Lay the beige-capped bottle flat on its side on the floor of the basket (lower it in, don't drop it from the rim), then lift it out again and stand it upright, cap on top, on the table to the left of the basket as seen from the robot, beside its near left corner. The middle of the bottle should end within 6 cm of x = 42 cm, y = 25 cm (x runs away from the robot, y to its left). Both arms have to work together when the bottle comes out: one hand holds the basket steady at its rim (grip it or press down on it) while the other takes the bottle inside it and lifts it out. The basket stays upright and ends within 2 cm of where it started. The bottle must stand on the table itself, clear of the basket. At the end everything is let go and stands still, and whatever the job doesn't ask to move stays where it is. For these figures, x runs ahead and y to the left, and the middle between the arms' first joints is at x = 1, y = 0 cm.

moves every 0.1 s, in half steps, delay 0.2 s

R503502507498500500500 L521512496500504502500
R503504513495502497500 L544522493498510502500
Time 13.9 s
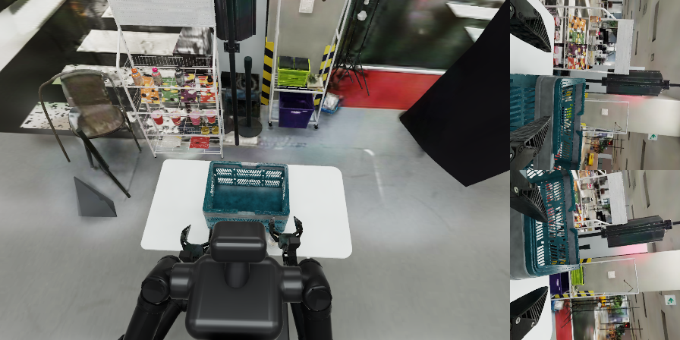C555 R542794392496503600599510503095e558768246 L443799382511498599599494489094e409764249

R506500518495502497500e543506519 L561530493498514502500
R506498518495502497500e558504525 L567532492497516503500
R500500518495500497500 L567534492497516503500e493516523
R500500520495502497463 L567532492497514503500e493516525
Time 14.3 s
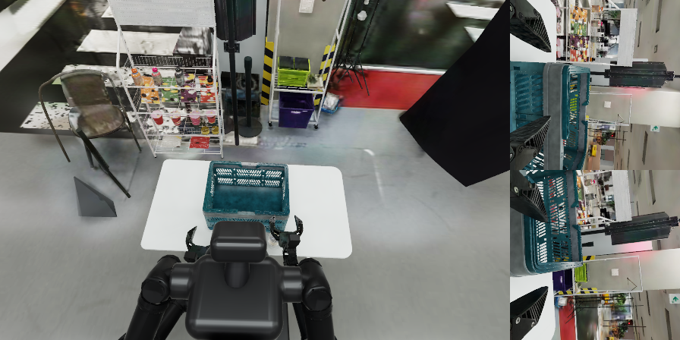C555 R544795394498507600600508501095e561769248 L452804381518500598598495482094e410766250

R503502523493502496463e535508528 L568532490497516503500
R505500524493502496468e542506532 L570534490497516503500
R501496516497500497483 L542522495498510502500
R499500516494500499500 L544520495498510502500
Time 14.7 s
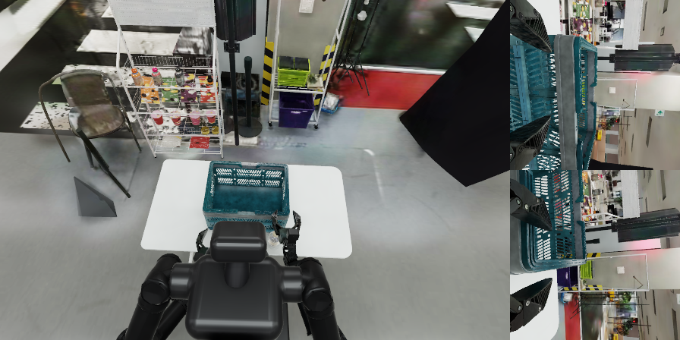C555 R545796398500514599600505499063e567770253 L467812378530503595596497471094e410769254

R504506521490502498500 L557528492497512503500
R507500526490502498500e522510531 L570534490497514503500e504520529
R506496518e524504523 L544522495498510502500e495514525
R503496517497500497500 L544520495499512504500
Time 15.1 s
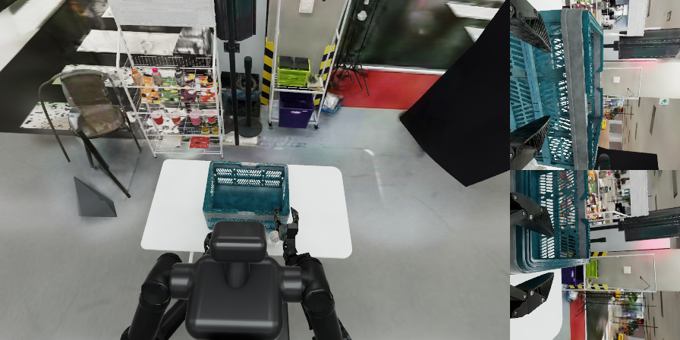C555 R545798401501519598600504498059e570772256 L476816377535505593593497465094e412772257

R502504519492500498500 L557528492497514503500
R505500526490502498500 L570534488497514503500
R508496518 L544520493500508502500
R506494518496500499500 L544522493498510502500e498514526
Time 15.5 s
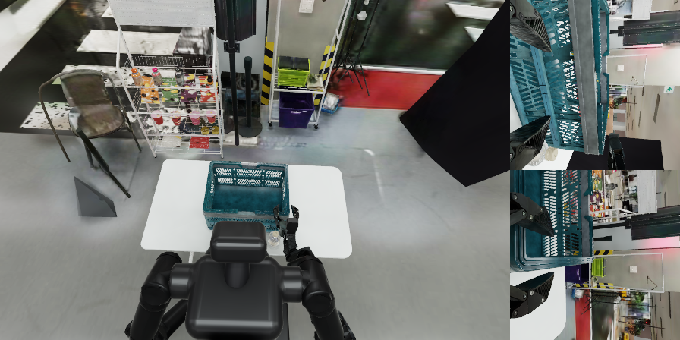C555 R546799405502525597600503498059e573773261 L486821376543507590590498457094e413774261

R506504520490500500500e512508529 L557528494497514503500e499516535
R509498526490502500500 L567532492497516503500
R506494518 L542520495498510502500
R507496516496502499500 L542522493498510502500
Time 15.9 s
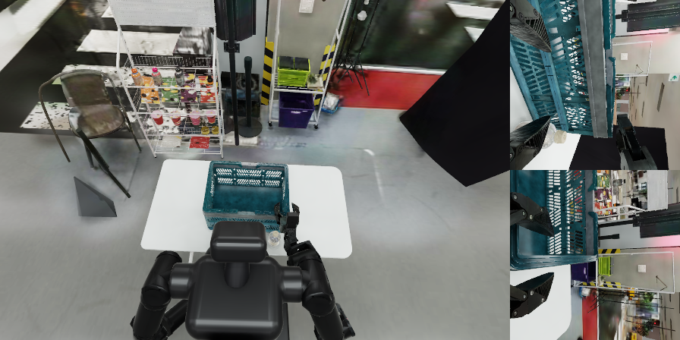C555 R547800408502531595600502497059e574775266 L497826374550510586586499450094e415777266

R506502518490502498500 L555530491498512502500
R509498524490500498500 L570534490497516503500e516520542
R506492520 L544520495500510502500e500512537
R507496516496502501500 L541520499500508502500
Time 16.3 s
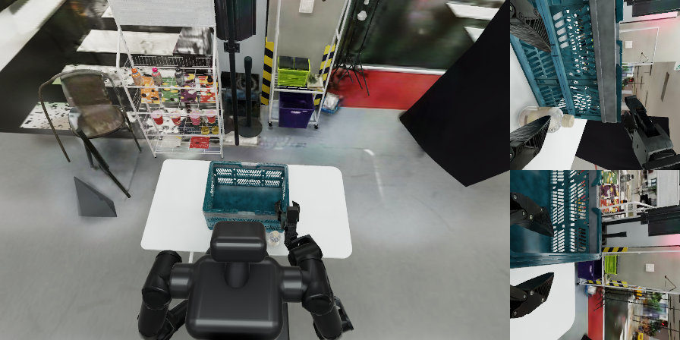C555 R548801412503537593600500496059e574777271 L509833372558512580581499442094e419781271

R505504515492502500500 L554532495497512503500
R506500520492502500500e506506538 L566534496497514503500
R505498515e511502527 L541522499500510502500
R505498513496500499500 L535522499500508502500e510510541
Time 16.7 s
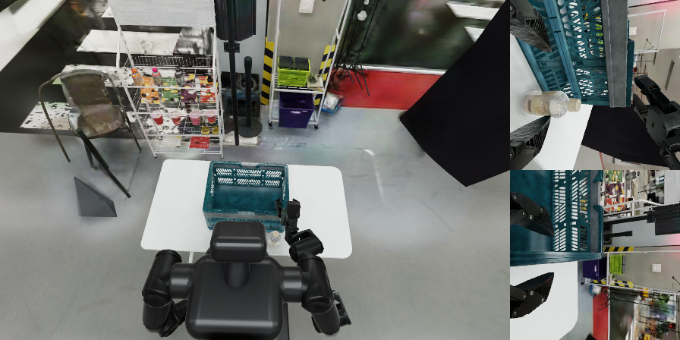C555 R549801414504541591600500496059e573778276 L517837372563514577578500437094e422783277

R504504509494500499500 L535526501500506502500e511510545
R508498512496500499500 L534524503500506500500
R506500509496500501500 L528520502498506500500
R505500507 L522518503
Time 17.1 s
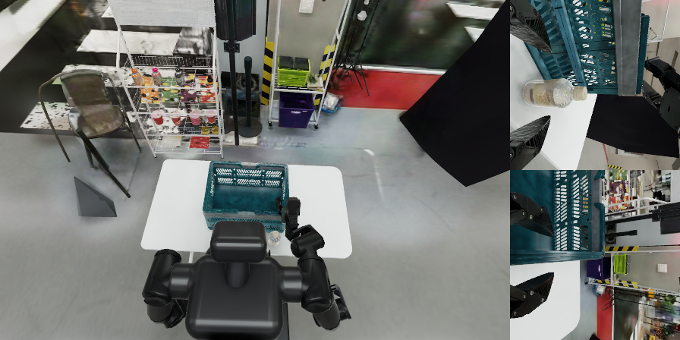C555 R549801417504545589600500496059e574778281 L525843372567515573574500433094e426785285

R503500507498502502500 L515514505
R503500507 L511512504e502502531
R503498507498500500500e507498514 L509510506e497502534
R503500505e510498512 L511510504500504502500
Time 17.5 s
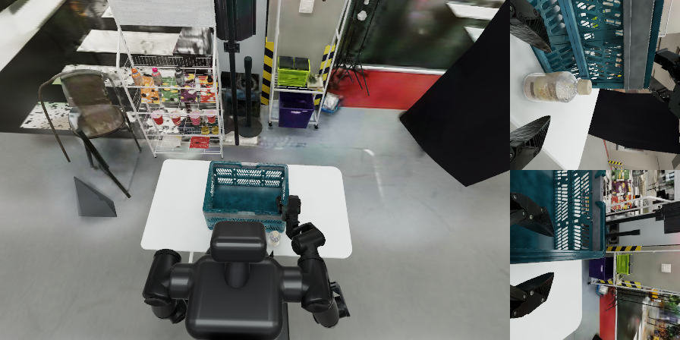C555 R550801418504547588600500496059e574779283 L529846373567516572573499432094e429786289

R503502505498500500500 L511512504
R500504502 L511510506
R502500502 L505506503
Le499500512
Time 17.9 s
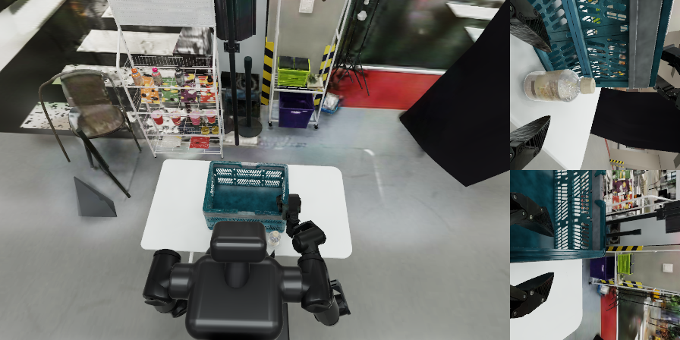C555 R550801419504548588600500496059e575779284 L530848373568517571572500431094e430786293

Le496500511
hold
hold
hold
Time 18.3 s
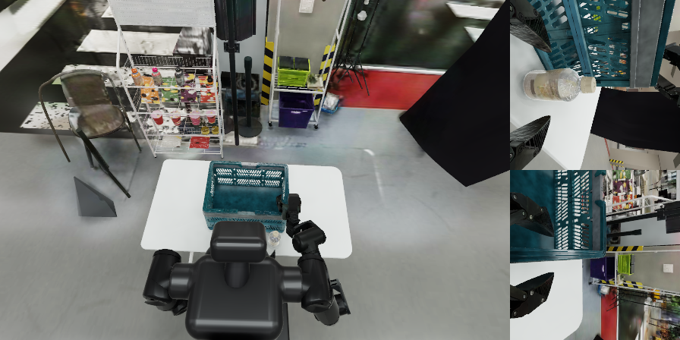C555 R550801419504548588600500496059e575779285 L531848374569517571572500431094e431786295

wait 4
L516504514
L527508526
L526500522
L519504518
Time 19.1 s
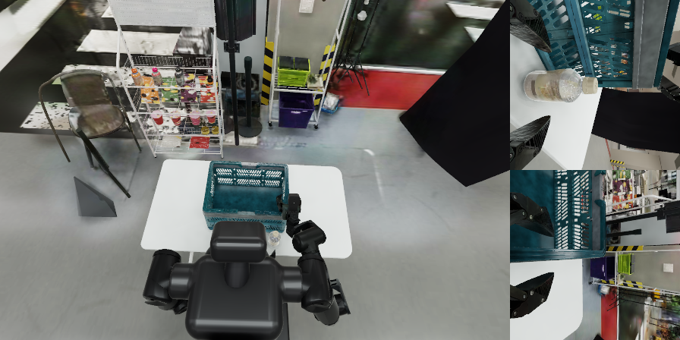C555 R550801419504548588600500496059e575779285 L532849375568517571572500431094e432786296

L519506518e522498533
L520502521e521496537
L519500514
L519502508
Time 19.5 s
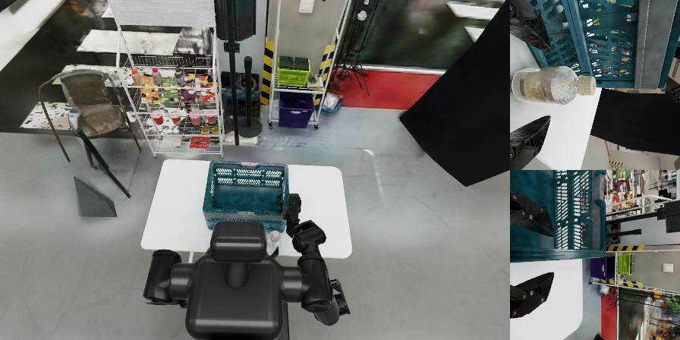C555 R550801419504548588600500496059e575779285 L536850379568517571573499431094e438786301

L514502509
L512502509
L510502510500500500460
L512500511500500500460e515494526
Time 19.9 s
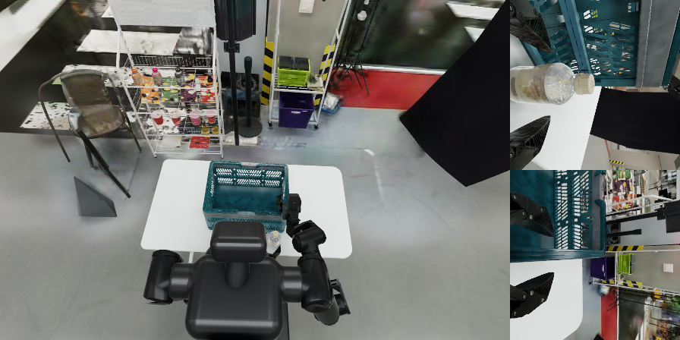C555 R550801419504548588600500496059e575779285 L539851381568517571572500431094e441786305

L509500508500500500460e508496520
L508498500502504500462
L503500497500502500478
L503500497500502500484
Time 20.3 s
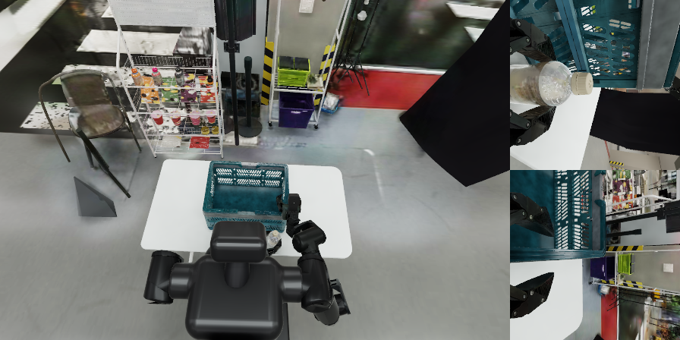C555 R550801419504548588600500496059e575779285 L540851383568516571572500431054e444785308

L502502498500500500487
L502502498500500500488
L502502498500500500488
L500502498500500500489
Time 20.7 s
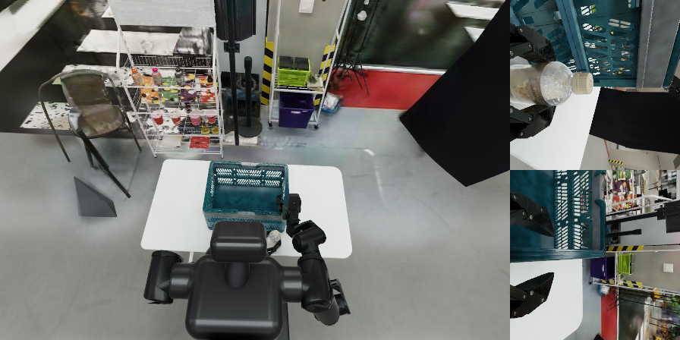C555 R550801419504548588600500496059e575779285 L541850383568516571572500431050e444785308

hold
hold
hold
L489480494497506503490
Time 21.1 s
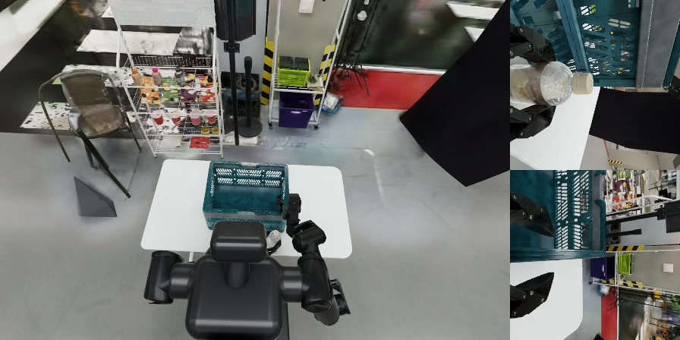C555 R550801419504548588600500496059e575779285 L540850383568516571572500431049e442785309

L478458489496514507490
L461418481498520508490
L464386476496526507490
L460376477496528507490
L457372481498530508490
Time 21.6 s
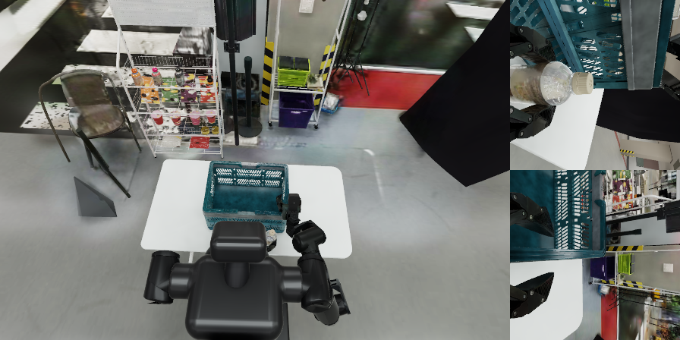C555 R550801419504548588600500496059e575779285 L533844380574525563564503424049e420783309

L457376481498530508490
L454376484498528510490
L452378484498528510490
L452376486500530510490
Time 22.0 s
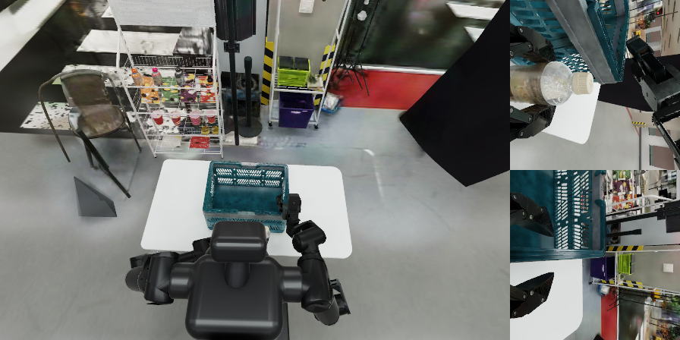C555 R550801419504548588600500496059e575779285 L523823375582535545547503412049e395771315

L448384495499530514490
L446386505498528518490
L449402518502524521490
L453416527504522521490
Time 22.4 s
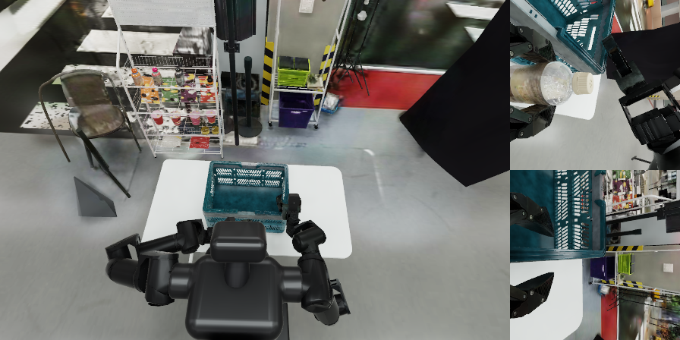C555 R550801419504548588600500496059e575779285 L511803372585546525527502404049e380755322

L460438532501518523490e498460540
L465448540504516521490e507470542
L471458541504514521490
L469466549503512523490
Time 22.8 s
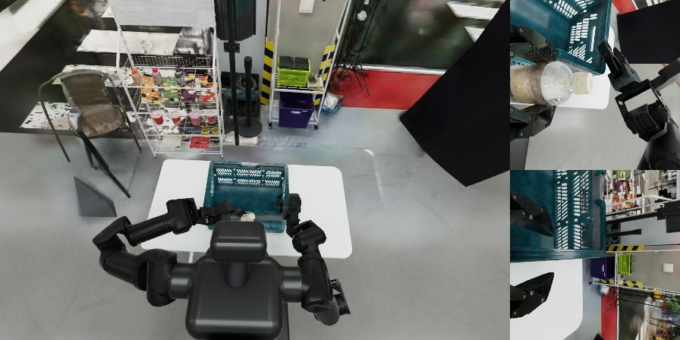C555 R550801419504548588600500496059e575779285 L501790376579560512512504401049e377743331

L469474557504510528490
L467482569505510532490
L468488573507510534490
L470492575507508532490
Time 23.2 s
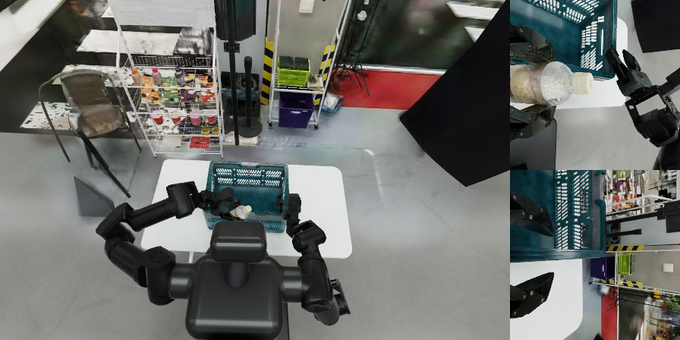C555 R550801419504548588600500496059e575779285 L494786384567575505502505400049e381737341

L483496552506504522490
L481500553506504522490
L475506560504508529490
L479502553506504522490
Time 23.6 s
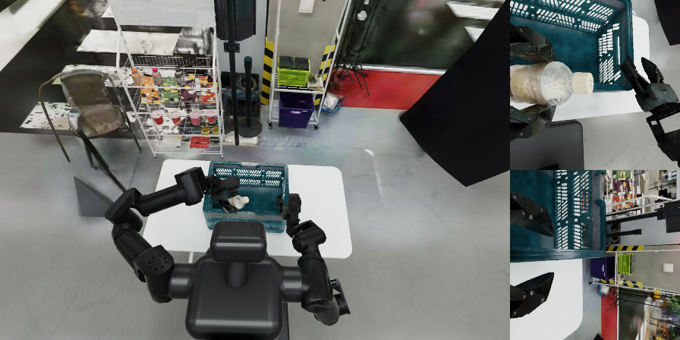C555 R550801419504548588600500496059e575779285 L488786396551586504496507400049e389729352

L479510551506504522490
L474522556504506529490
L482514547506506522490
L483520543504504519490
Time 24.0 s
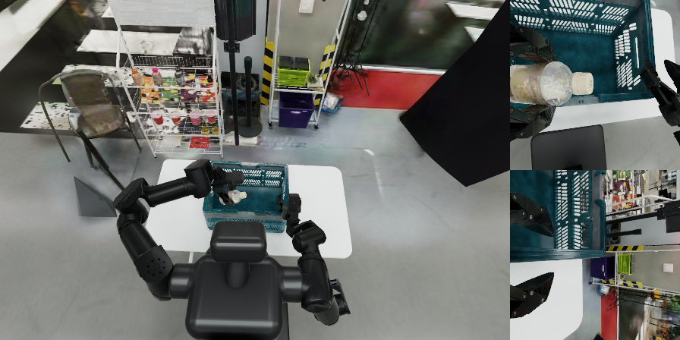C555 R550801419504548588600500496059e575779285 L483789406534594503490507401049e396722359

L477536548503504523490
L487526534504504517490
L486532530503502515490
L484546535504502517490
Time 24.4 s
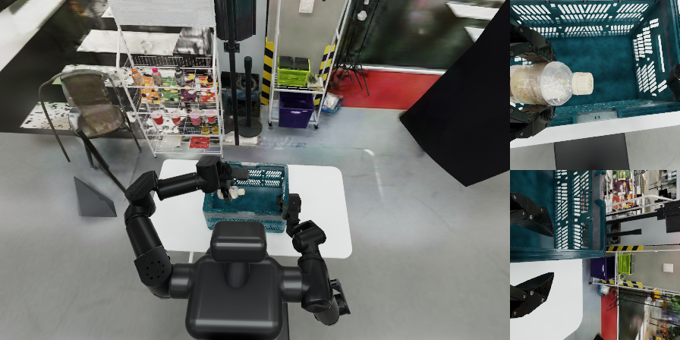C555 R550801419504548588600500496059e575779285 L479795415519598504486507401049e405719364

L486546530503502515490
L487550522503502513490
L489560522503502513490
L490572518501502513490
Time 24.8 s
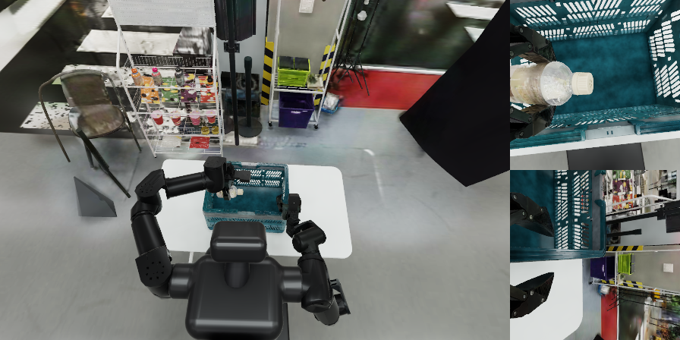C555 R550801419504548588600500496059e575779285 L477803420510599506484507401049e410720366

L493546513502502509490e520528502
L494546511503500507490
L498560510503500505490
L496574509503500507490
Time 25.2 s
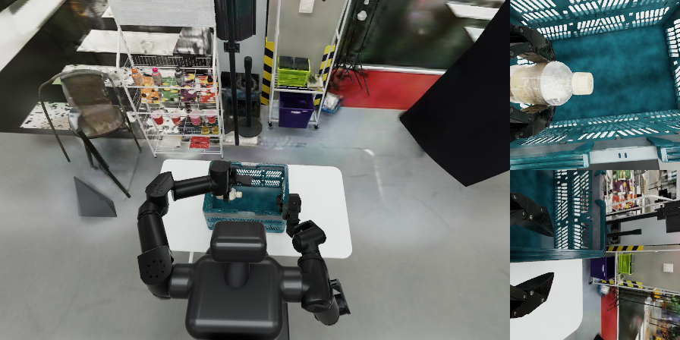C555 R550801419504548588600500496059e575779285 L474815423503600507483507402049e416725367

L495550505
L496548507501500506490
L495560513503500507490
L494574507503502507490
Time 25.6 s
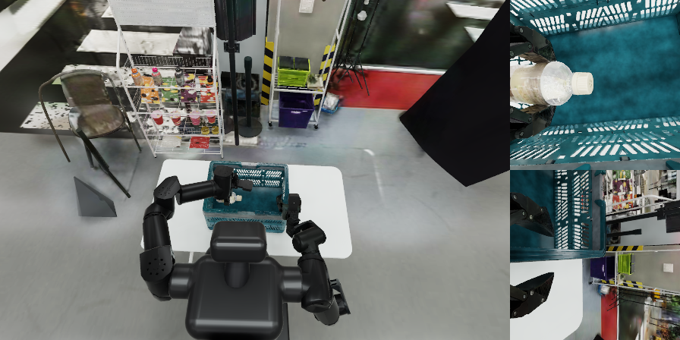C555 R550801419504548588600500496059e575779285 L473827425498600508484508402049e421732367

L493550505
L497548505501500504490
L497560512501500504490
L497574505501500506490
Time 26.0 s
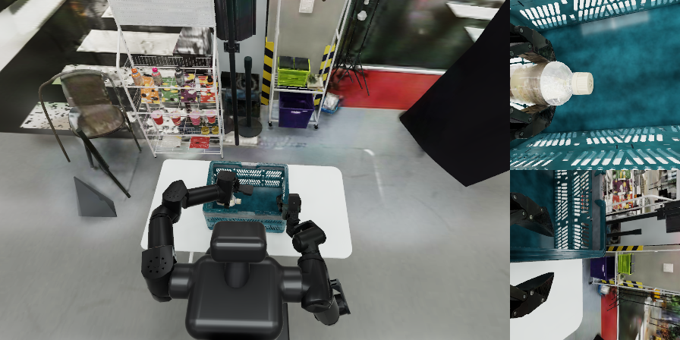C555 R550801419504548588600500496059e575779285 L472838426495600509483508402049e426737366

L493550505
L497542503
L498540508
L497542503
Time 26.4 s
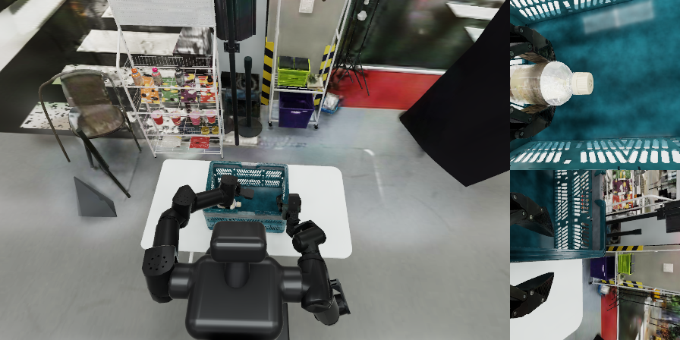C555 R550801419504548588600500496059e575779285 L472849427493599509484508402049e433743364

L497534503e522528484
L497526503e519526486
L500524498
L502518500
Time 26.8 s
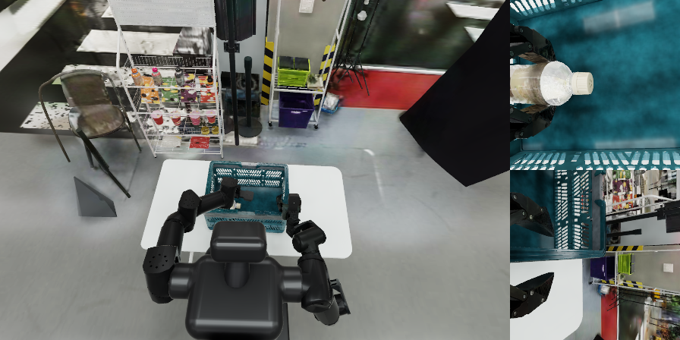C555 R550801419504548588600500496059e575779285 L471857428492599510483508402049e438748362

L502514502
L502510502
L502510502
L502512502
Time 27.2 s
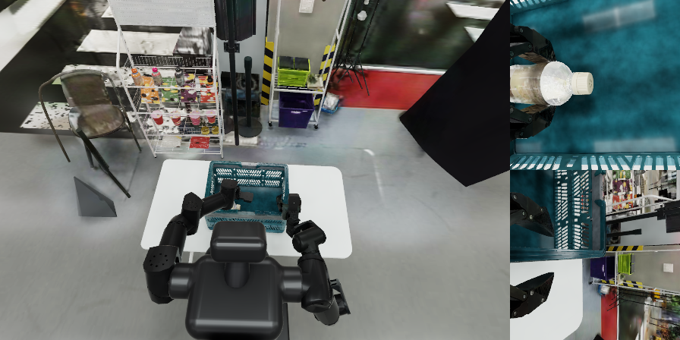C555 R550801419504548588600500496059e575779285 L471861428492599509484508402049e442750360

L502510500
L502504500
hold
hold
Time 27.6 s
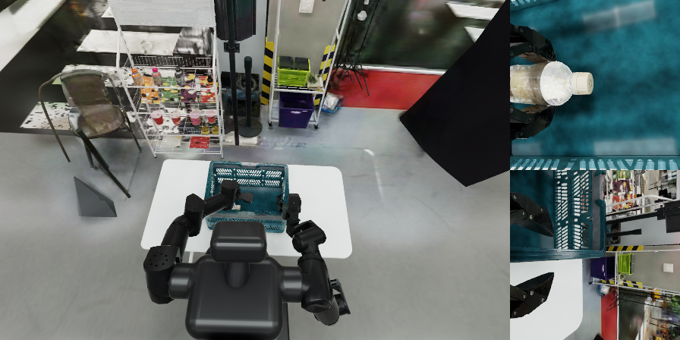C555 R550801419504548588600500496059e575779285 L471862428492599509484508402049e444751359

hold
R499516506488500499500 L502502500500502500540
R500528510480500500500 L502502498500502500540
R503512513487500501500 L500500500500500500538
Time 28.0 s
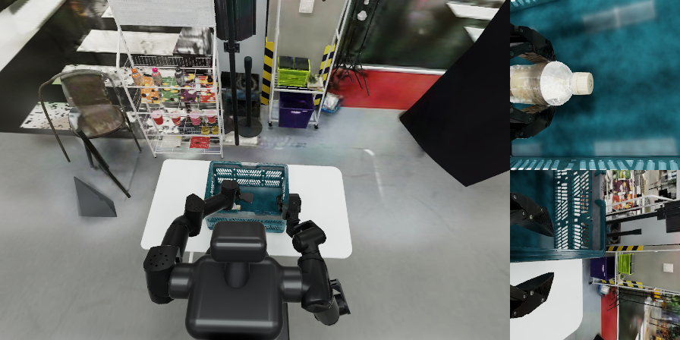C555 R550803419504550587600500496059e575779286 L471862428492599509483508402052e444751359

R504510509492500500500 L498500500500500500520
R503516507490500500500 L498500502502500502508
R500516508489500502500
R502512509490502500500
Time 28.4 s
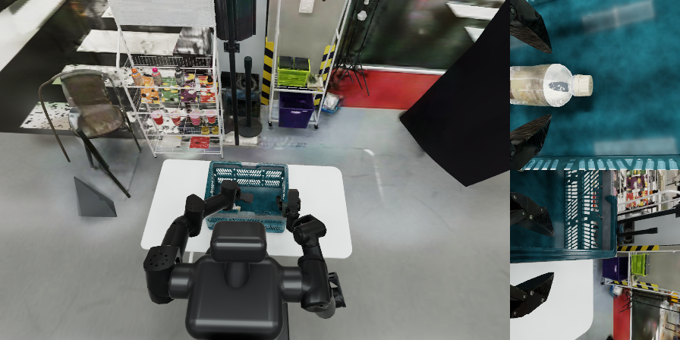C555 R550807420503559581600500496059e573780293 L471862429492599510483508402094e444751359

R503512507490502500500e508496528
R501506506e516494520
R503508503498500500460
R498512500500498500460
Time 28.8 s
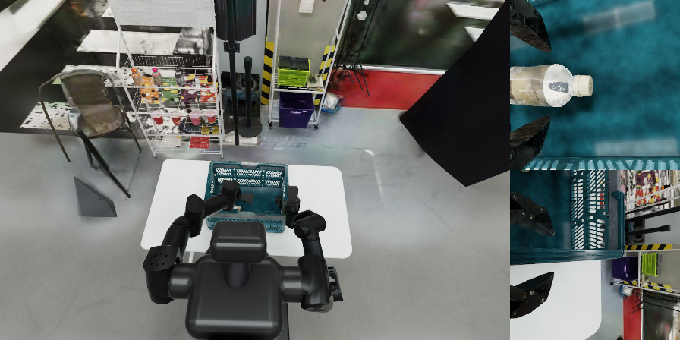C555 R550809421504564577600500495059e572780298 L471862428492599510483508402094e444751359

R498508500500498500460
R502506498498500498477
R500504498500500500488
R500504498500500500489
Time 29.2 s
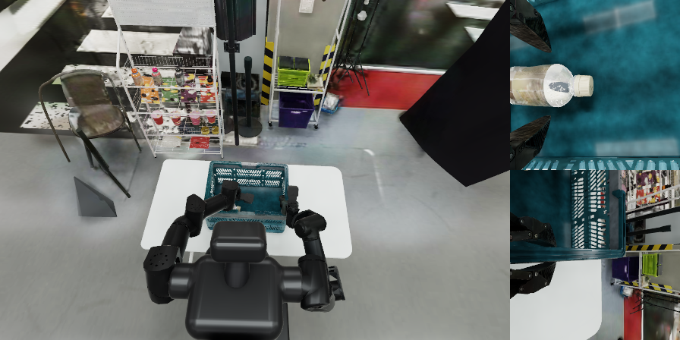C555 R551810422503564577600500496021e573779298 L471862429492599510483508402094e444751359

R500504498500500500489
R500504498498500500489
hold
hold
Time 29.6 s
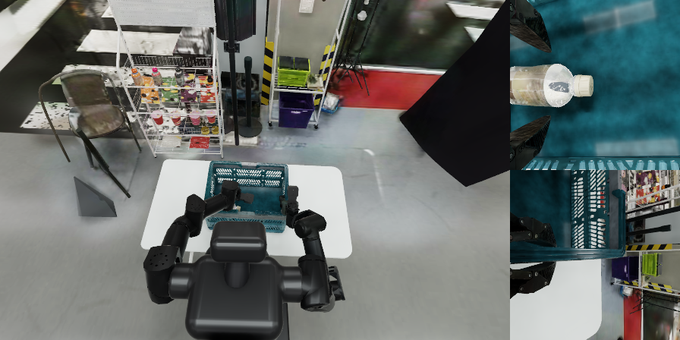C555 R551810422503564577600501495021e573779298 L471862429492599510483508402094e444751359

hold
hold
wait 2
L500500500500500500460
L500500500500500500460
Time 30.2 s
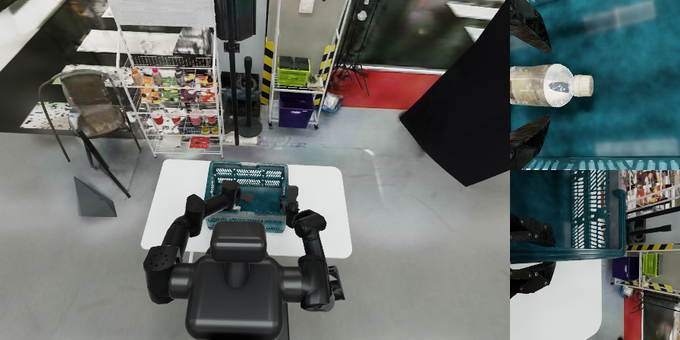C555 R551810422503564577600500495021e573779298 L471862429492599510483508402094e444751359

L500500500500500500460
L500500500500500500463
L500500500500500500479
L500500500500500500484
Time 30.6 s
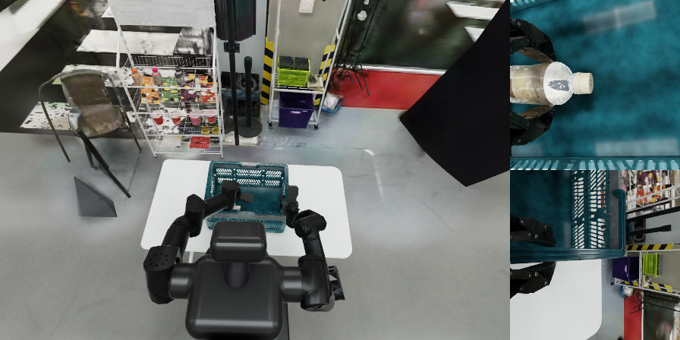C555 R551810422503564577600500495021e573779298 L471862428492599510483508402054e444751359

L500500500500500500486
L500500500498500500486
L498500500498500500486
hold
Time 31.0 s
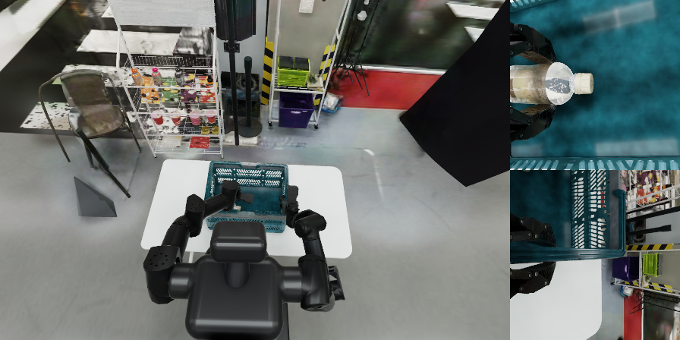C555 R551810422503564577600500495021e573779298 L471862429492599510483508402052e444751359

hold
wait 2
L500474498501496496490
L501450496500494492490
L509412498501492488490
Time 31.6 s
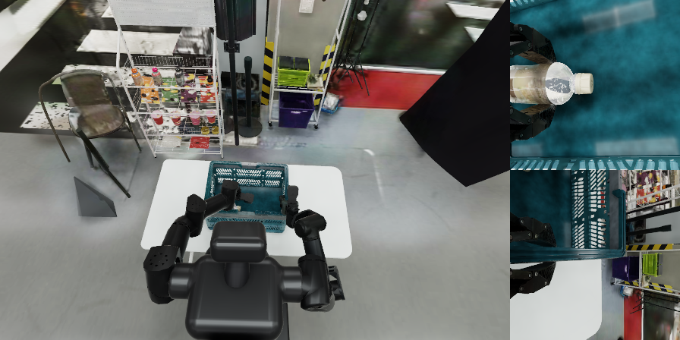C555 R551810422503564577600500495021e573779298 L471862428492599509483508402052e443750359

L520388494501490484490
L522378494502488482490
L518376494500488482490
L518376494500490482490
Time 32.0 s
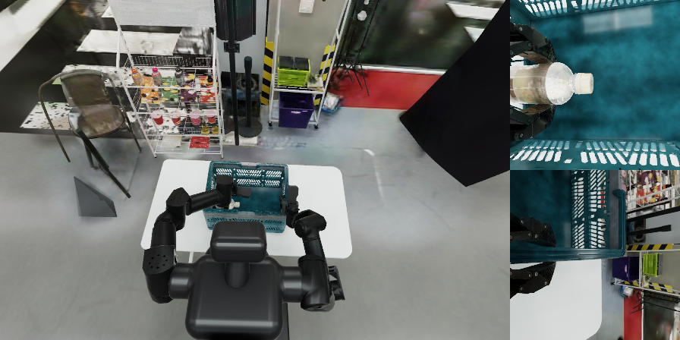C555 R551810422503564577600500495021e573779298 L470846426498600509491509401051e426744363

L515376497501490484490
L513376495502488482490
L510376492502486482490e453470492
L498378489503484478490e444480484
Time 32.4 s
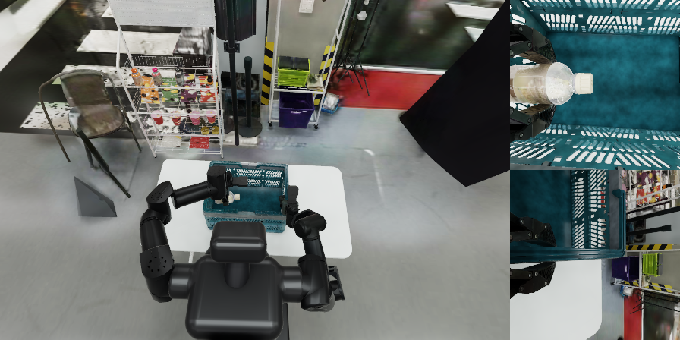C555 R551810422503564577600500495021e573779298 L472822424509599508501508400051e413735364

L492382488505482477490
L479406483505480477490
L479424481507482477490
L472444478505482478490
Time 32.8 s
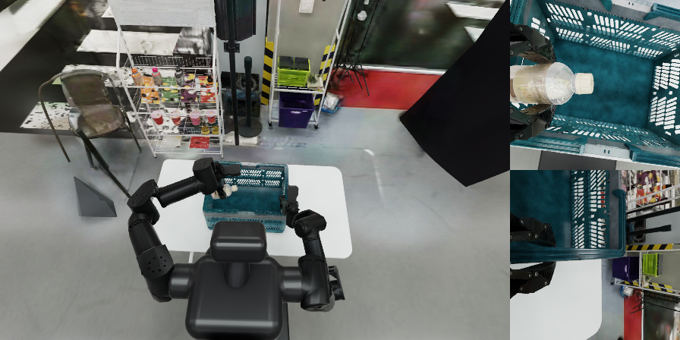C555 R551810422503564577600500495021e573779298 L470800422521597512516509402051e401731360

L472452480507484479490
L464462478507482479490
L460468477507480479490
L450478475509478477490
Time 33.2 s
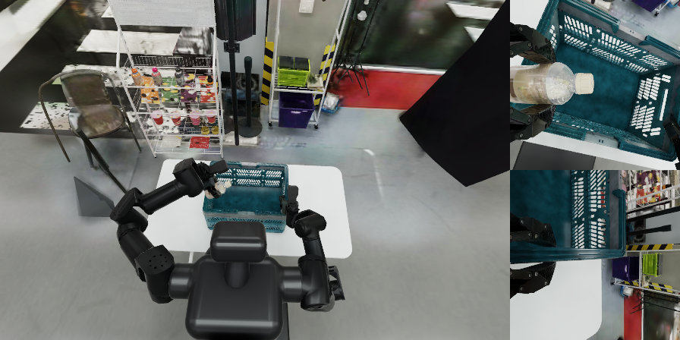C555 R551810422503564577600500495021e573779298 L462788417534592521532510406051e389735349

L442484473511476476490
L461492481505486485490e458516436
L463496482508486483490e460510430
L449496479511480478490
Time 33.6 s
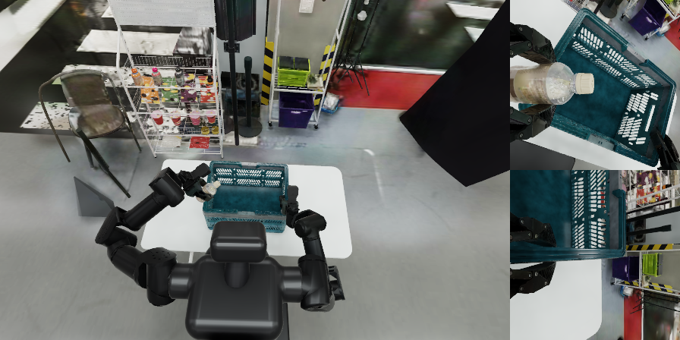C555 R551810422503564577600500495021e573779298 L452785413542585531545510411051e380742336

L455502480505484485490
L461508481507484485490
L455508480515478479490
L444524474513474478490
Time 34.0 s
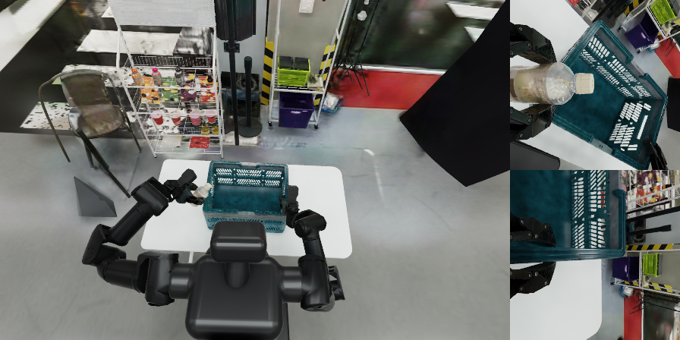C555 R551810422503564577600500495021e573779298 L444785410547578541556509418051e373745319

L451530473513476478490e502528367
L458536477515478479490e517530371
L459542479516478481490
L467552481516476481490
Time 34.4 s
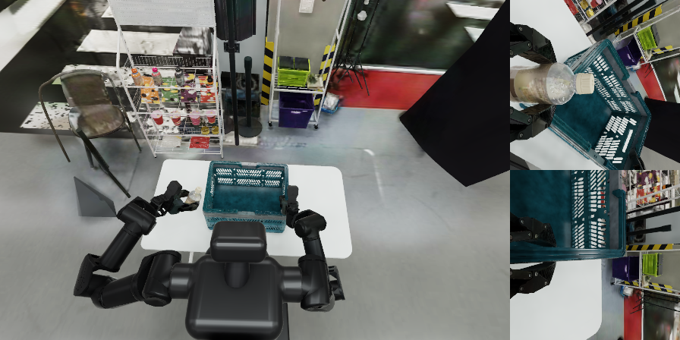C555 R551810422503564577600500495021e573779298 L435789406550565557570508429051e372752296

L471558482519476479490
L477568485520478482490
L485576485518478481490
L494556489511484486490
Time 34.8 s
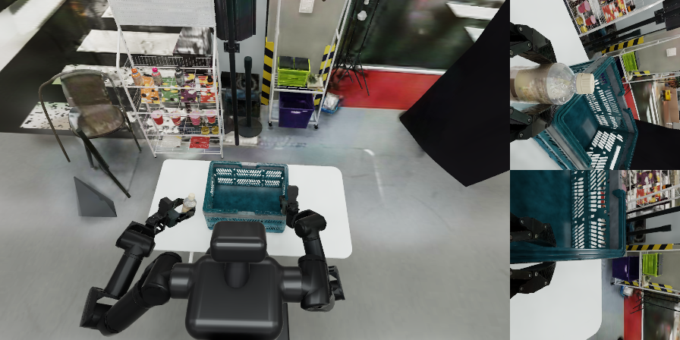C555 R551810422503564577600500495021e573779298 L429799404548549573581507442051e382760274

L498554491513486488490
L496556499521484490490
L499564494513486488490
L499560496515486489490
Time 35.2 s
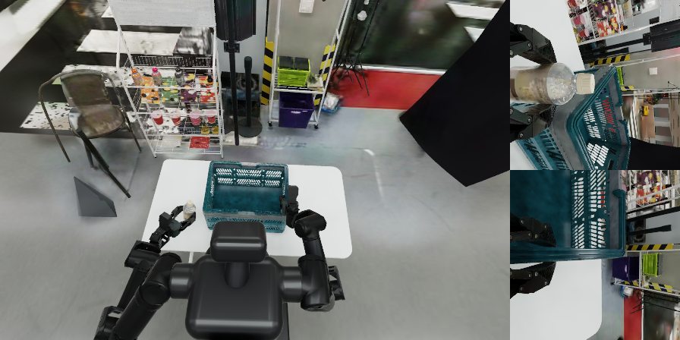C555 R551810422503564577600500495021e573779298 L427811402543535584588506453052e394766265

L498558502521484488490
L501564496515484489490
L500562498510488490490
L498562502512490490490e527530545
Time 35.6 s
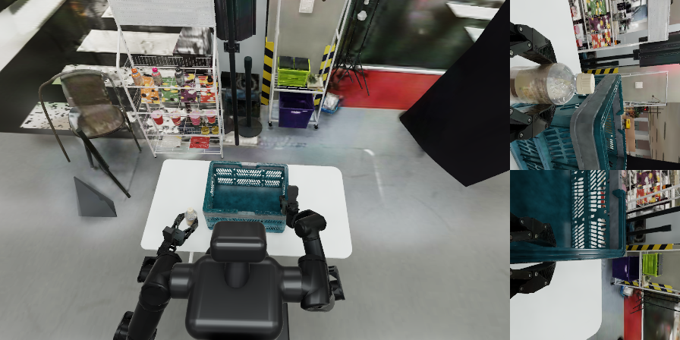C555 R551810422503564577600500495021e573779298 L427824400536522591593503463052e406773265

L498570500512490492490e524530558
L498546502507492495490
L499538504503494497490
L499534506
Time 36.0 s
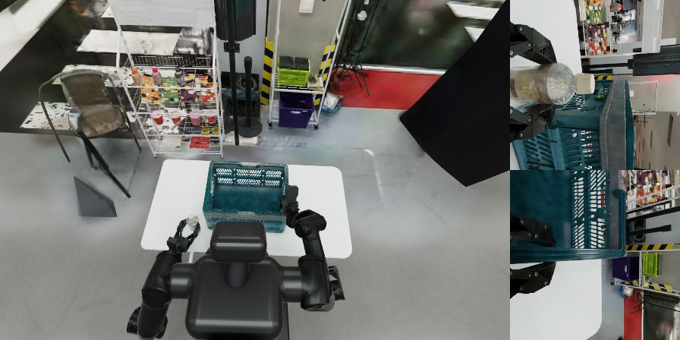C555 R551810422503564577600500495021e573779298 L427837399531513594595501469052e412779273

L502538502e500512547
L501530504e495508544
L499522506502500498490
L501516506
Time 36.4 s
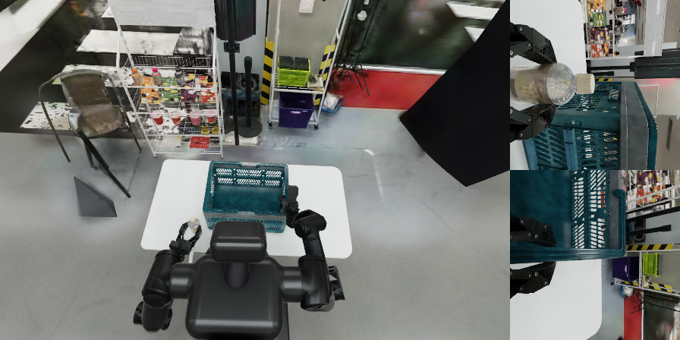C555 R551810422503564577600500495021e573779298 L427844399529512595596500471052e415782279

L499512506
L497508505
L499504506e495502525
L499504506e494502527
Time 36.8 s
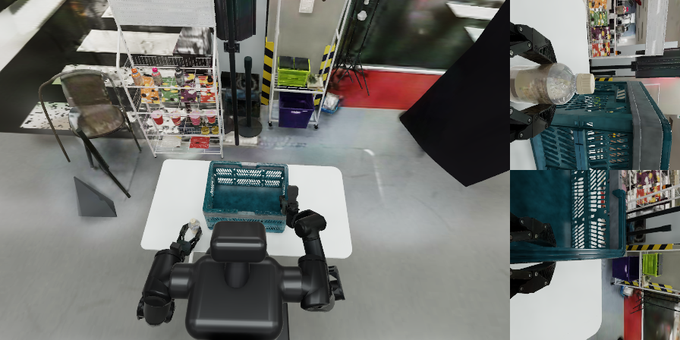C555 R551810422503564577600500495021e573779298 L427849399529512595595500470052e416783286

L501508504
L501508504
L500506502
L500506500
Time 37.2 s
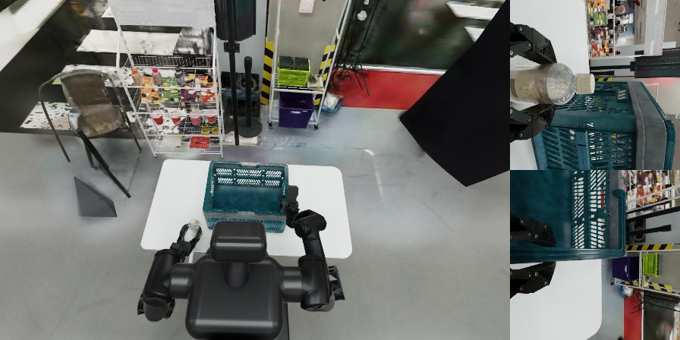C555 R551810422503564577600500495021e573779298 L427850400529510595596501470052e415784289

L500506500
L500506500
L500506500
L500506500
L500506500
L500506500
L500506498
L500506498
R500502498500500500538 L498504498500498498540
R500500498500500500538 L498504498500498498540
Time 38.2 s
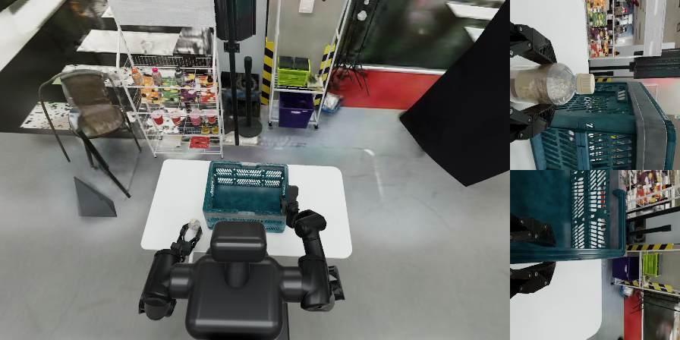C555 R551810422503564577600500495021e573779298 L427850400529510595596501471052e416784290

R500492498502500498531 L499502496498498500536
R498484498506500499514 L497494495500500500519
R499472496513500499505 L497478485502500500507
R501464494515500499500 L492468478e459480452
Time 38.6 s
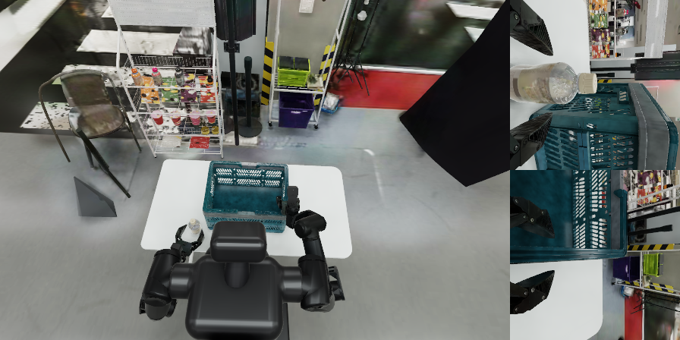C555 R550810421503564577600500495055e574779297 L426851399528510595596500472090e416783289

R498454489518498500500e526492463 L490452461e441466430
R499444487523500499500e528490455 L492442451
R497448485521500496500 L492434443
R495452485521498498500 L485430446
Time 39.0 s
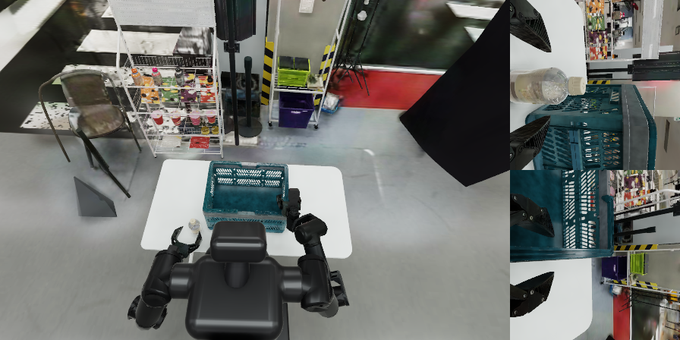C555 R551801420504553585600501495058e577778291 L424842393528510595596500472094e407778277

R498466489515498499500 L488450463
R497482493506498499500 L494472480
R497486497 L496482491
R498484500506500499500 L493484492
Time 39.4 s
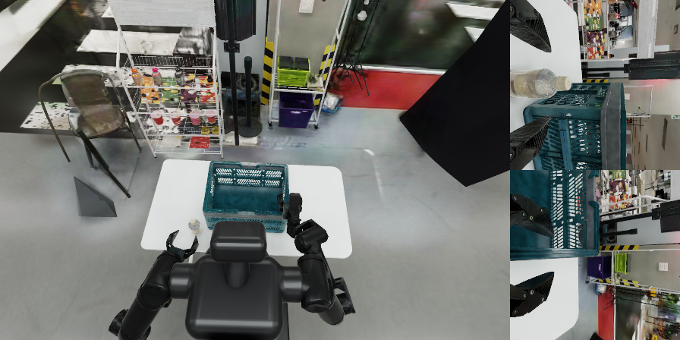C555 R551796418504546589600500495058e579777285 L423833385528510595596500471094e400771267

R498486500506500499500 L494486491
R497488497 L493486492
R497488497 L493488494
R498490500 L494492499
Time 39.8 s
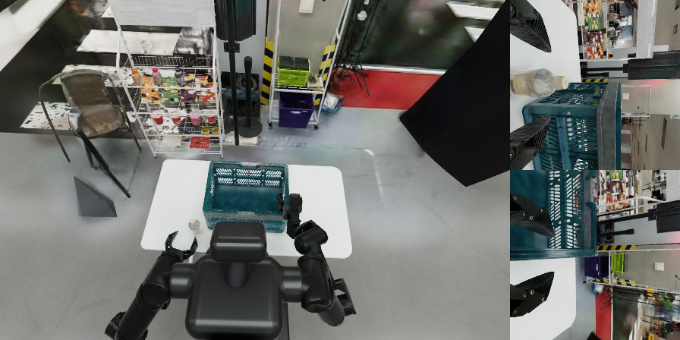C555 R551794417504544590600500495058e580777284 L422831383529510595596500471094e398769264

R500494500 L496496501
R502494500 L498496502
R502494500 L498496502
R502494500 L498496502
R500494500 L498496502
R500494500 L498496502
R500494502
hold
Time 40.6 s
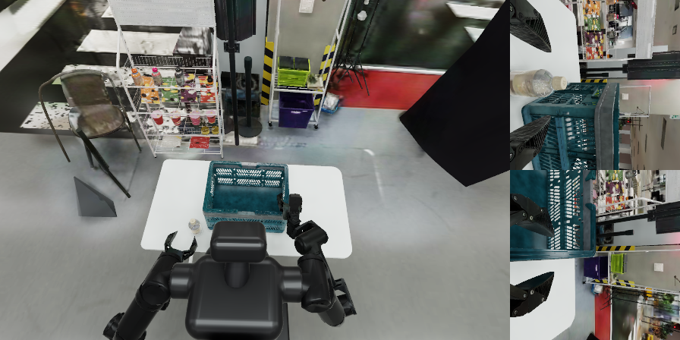C555 R550793417504543590600500496058e580776284 L422830382528510595596500471094e398768263

hold
hold
hold
hold
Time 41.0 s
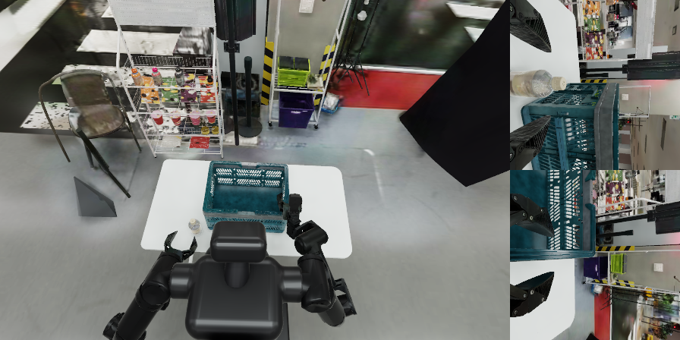C555 R550793417504543590600500496058e580776284 L422829383528510595596500472094e397768263

hold
hold
hold
hold
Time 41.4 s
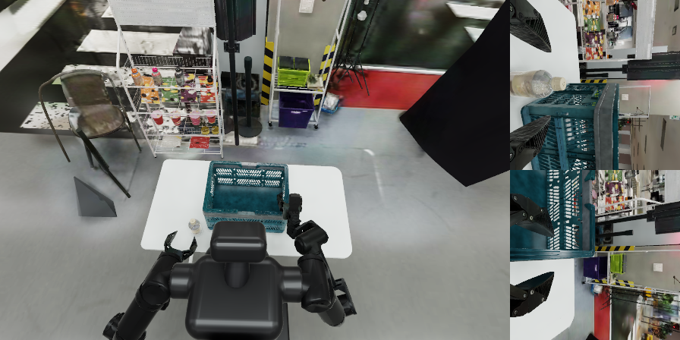C555 R550793417504543590600500496058e580776284 L422829383528510595596500472094e397768263

hold
hold
hold
hold
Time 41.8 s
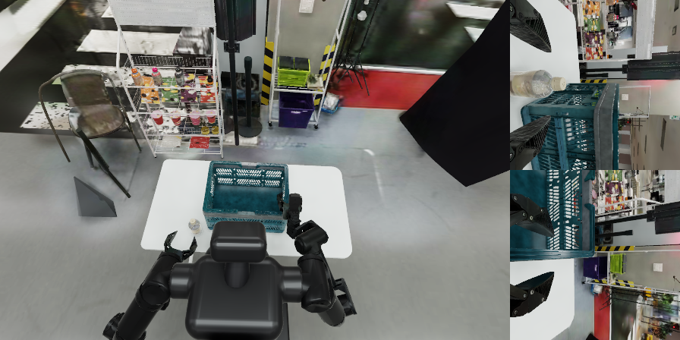C555 R550793417504543590600500496058e580776284 L422829383528510595596500472094e397768263

done
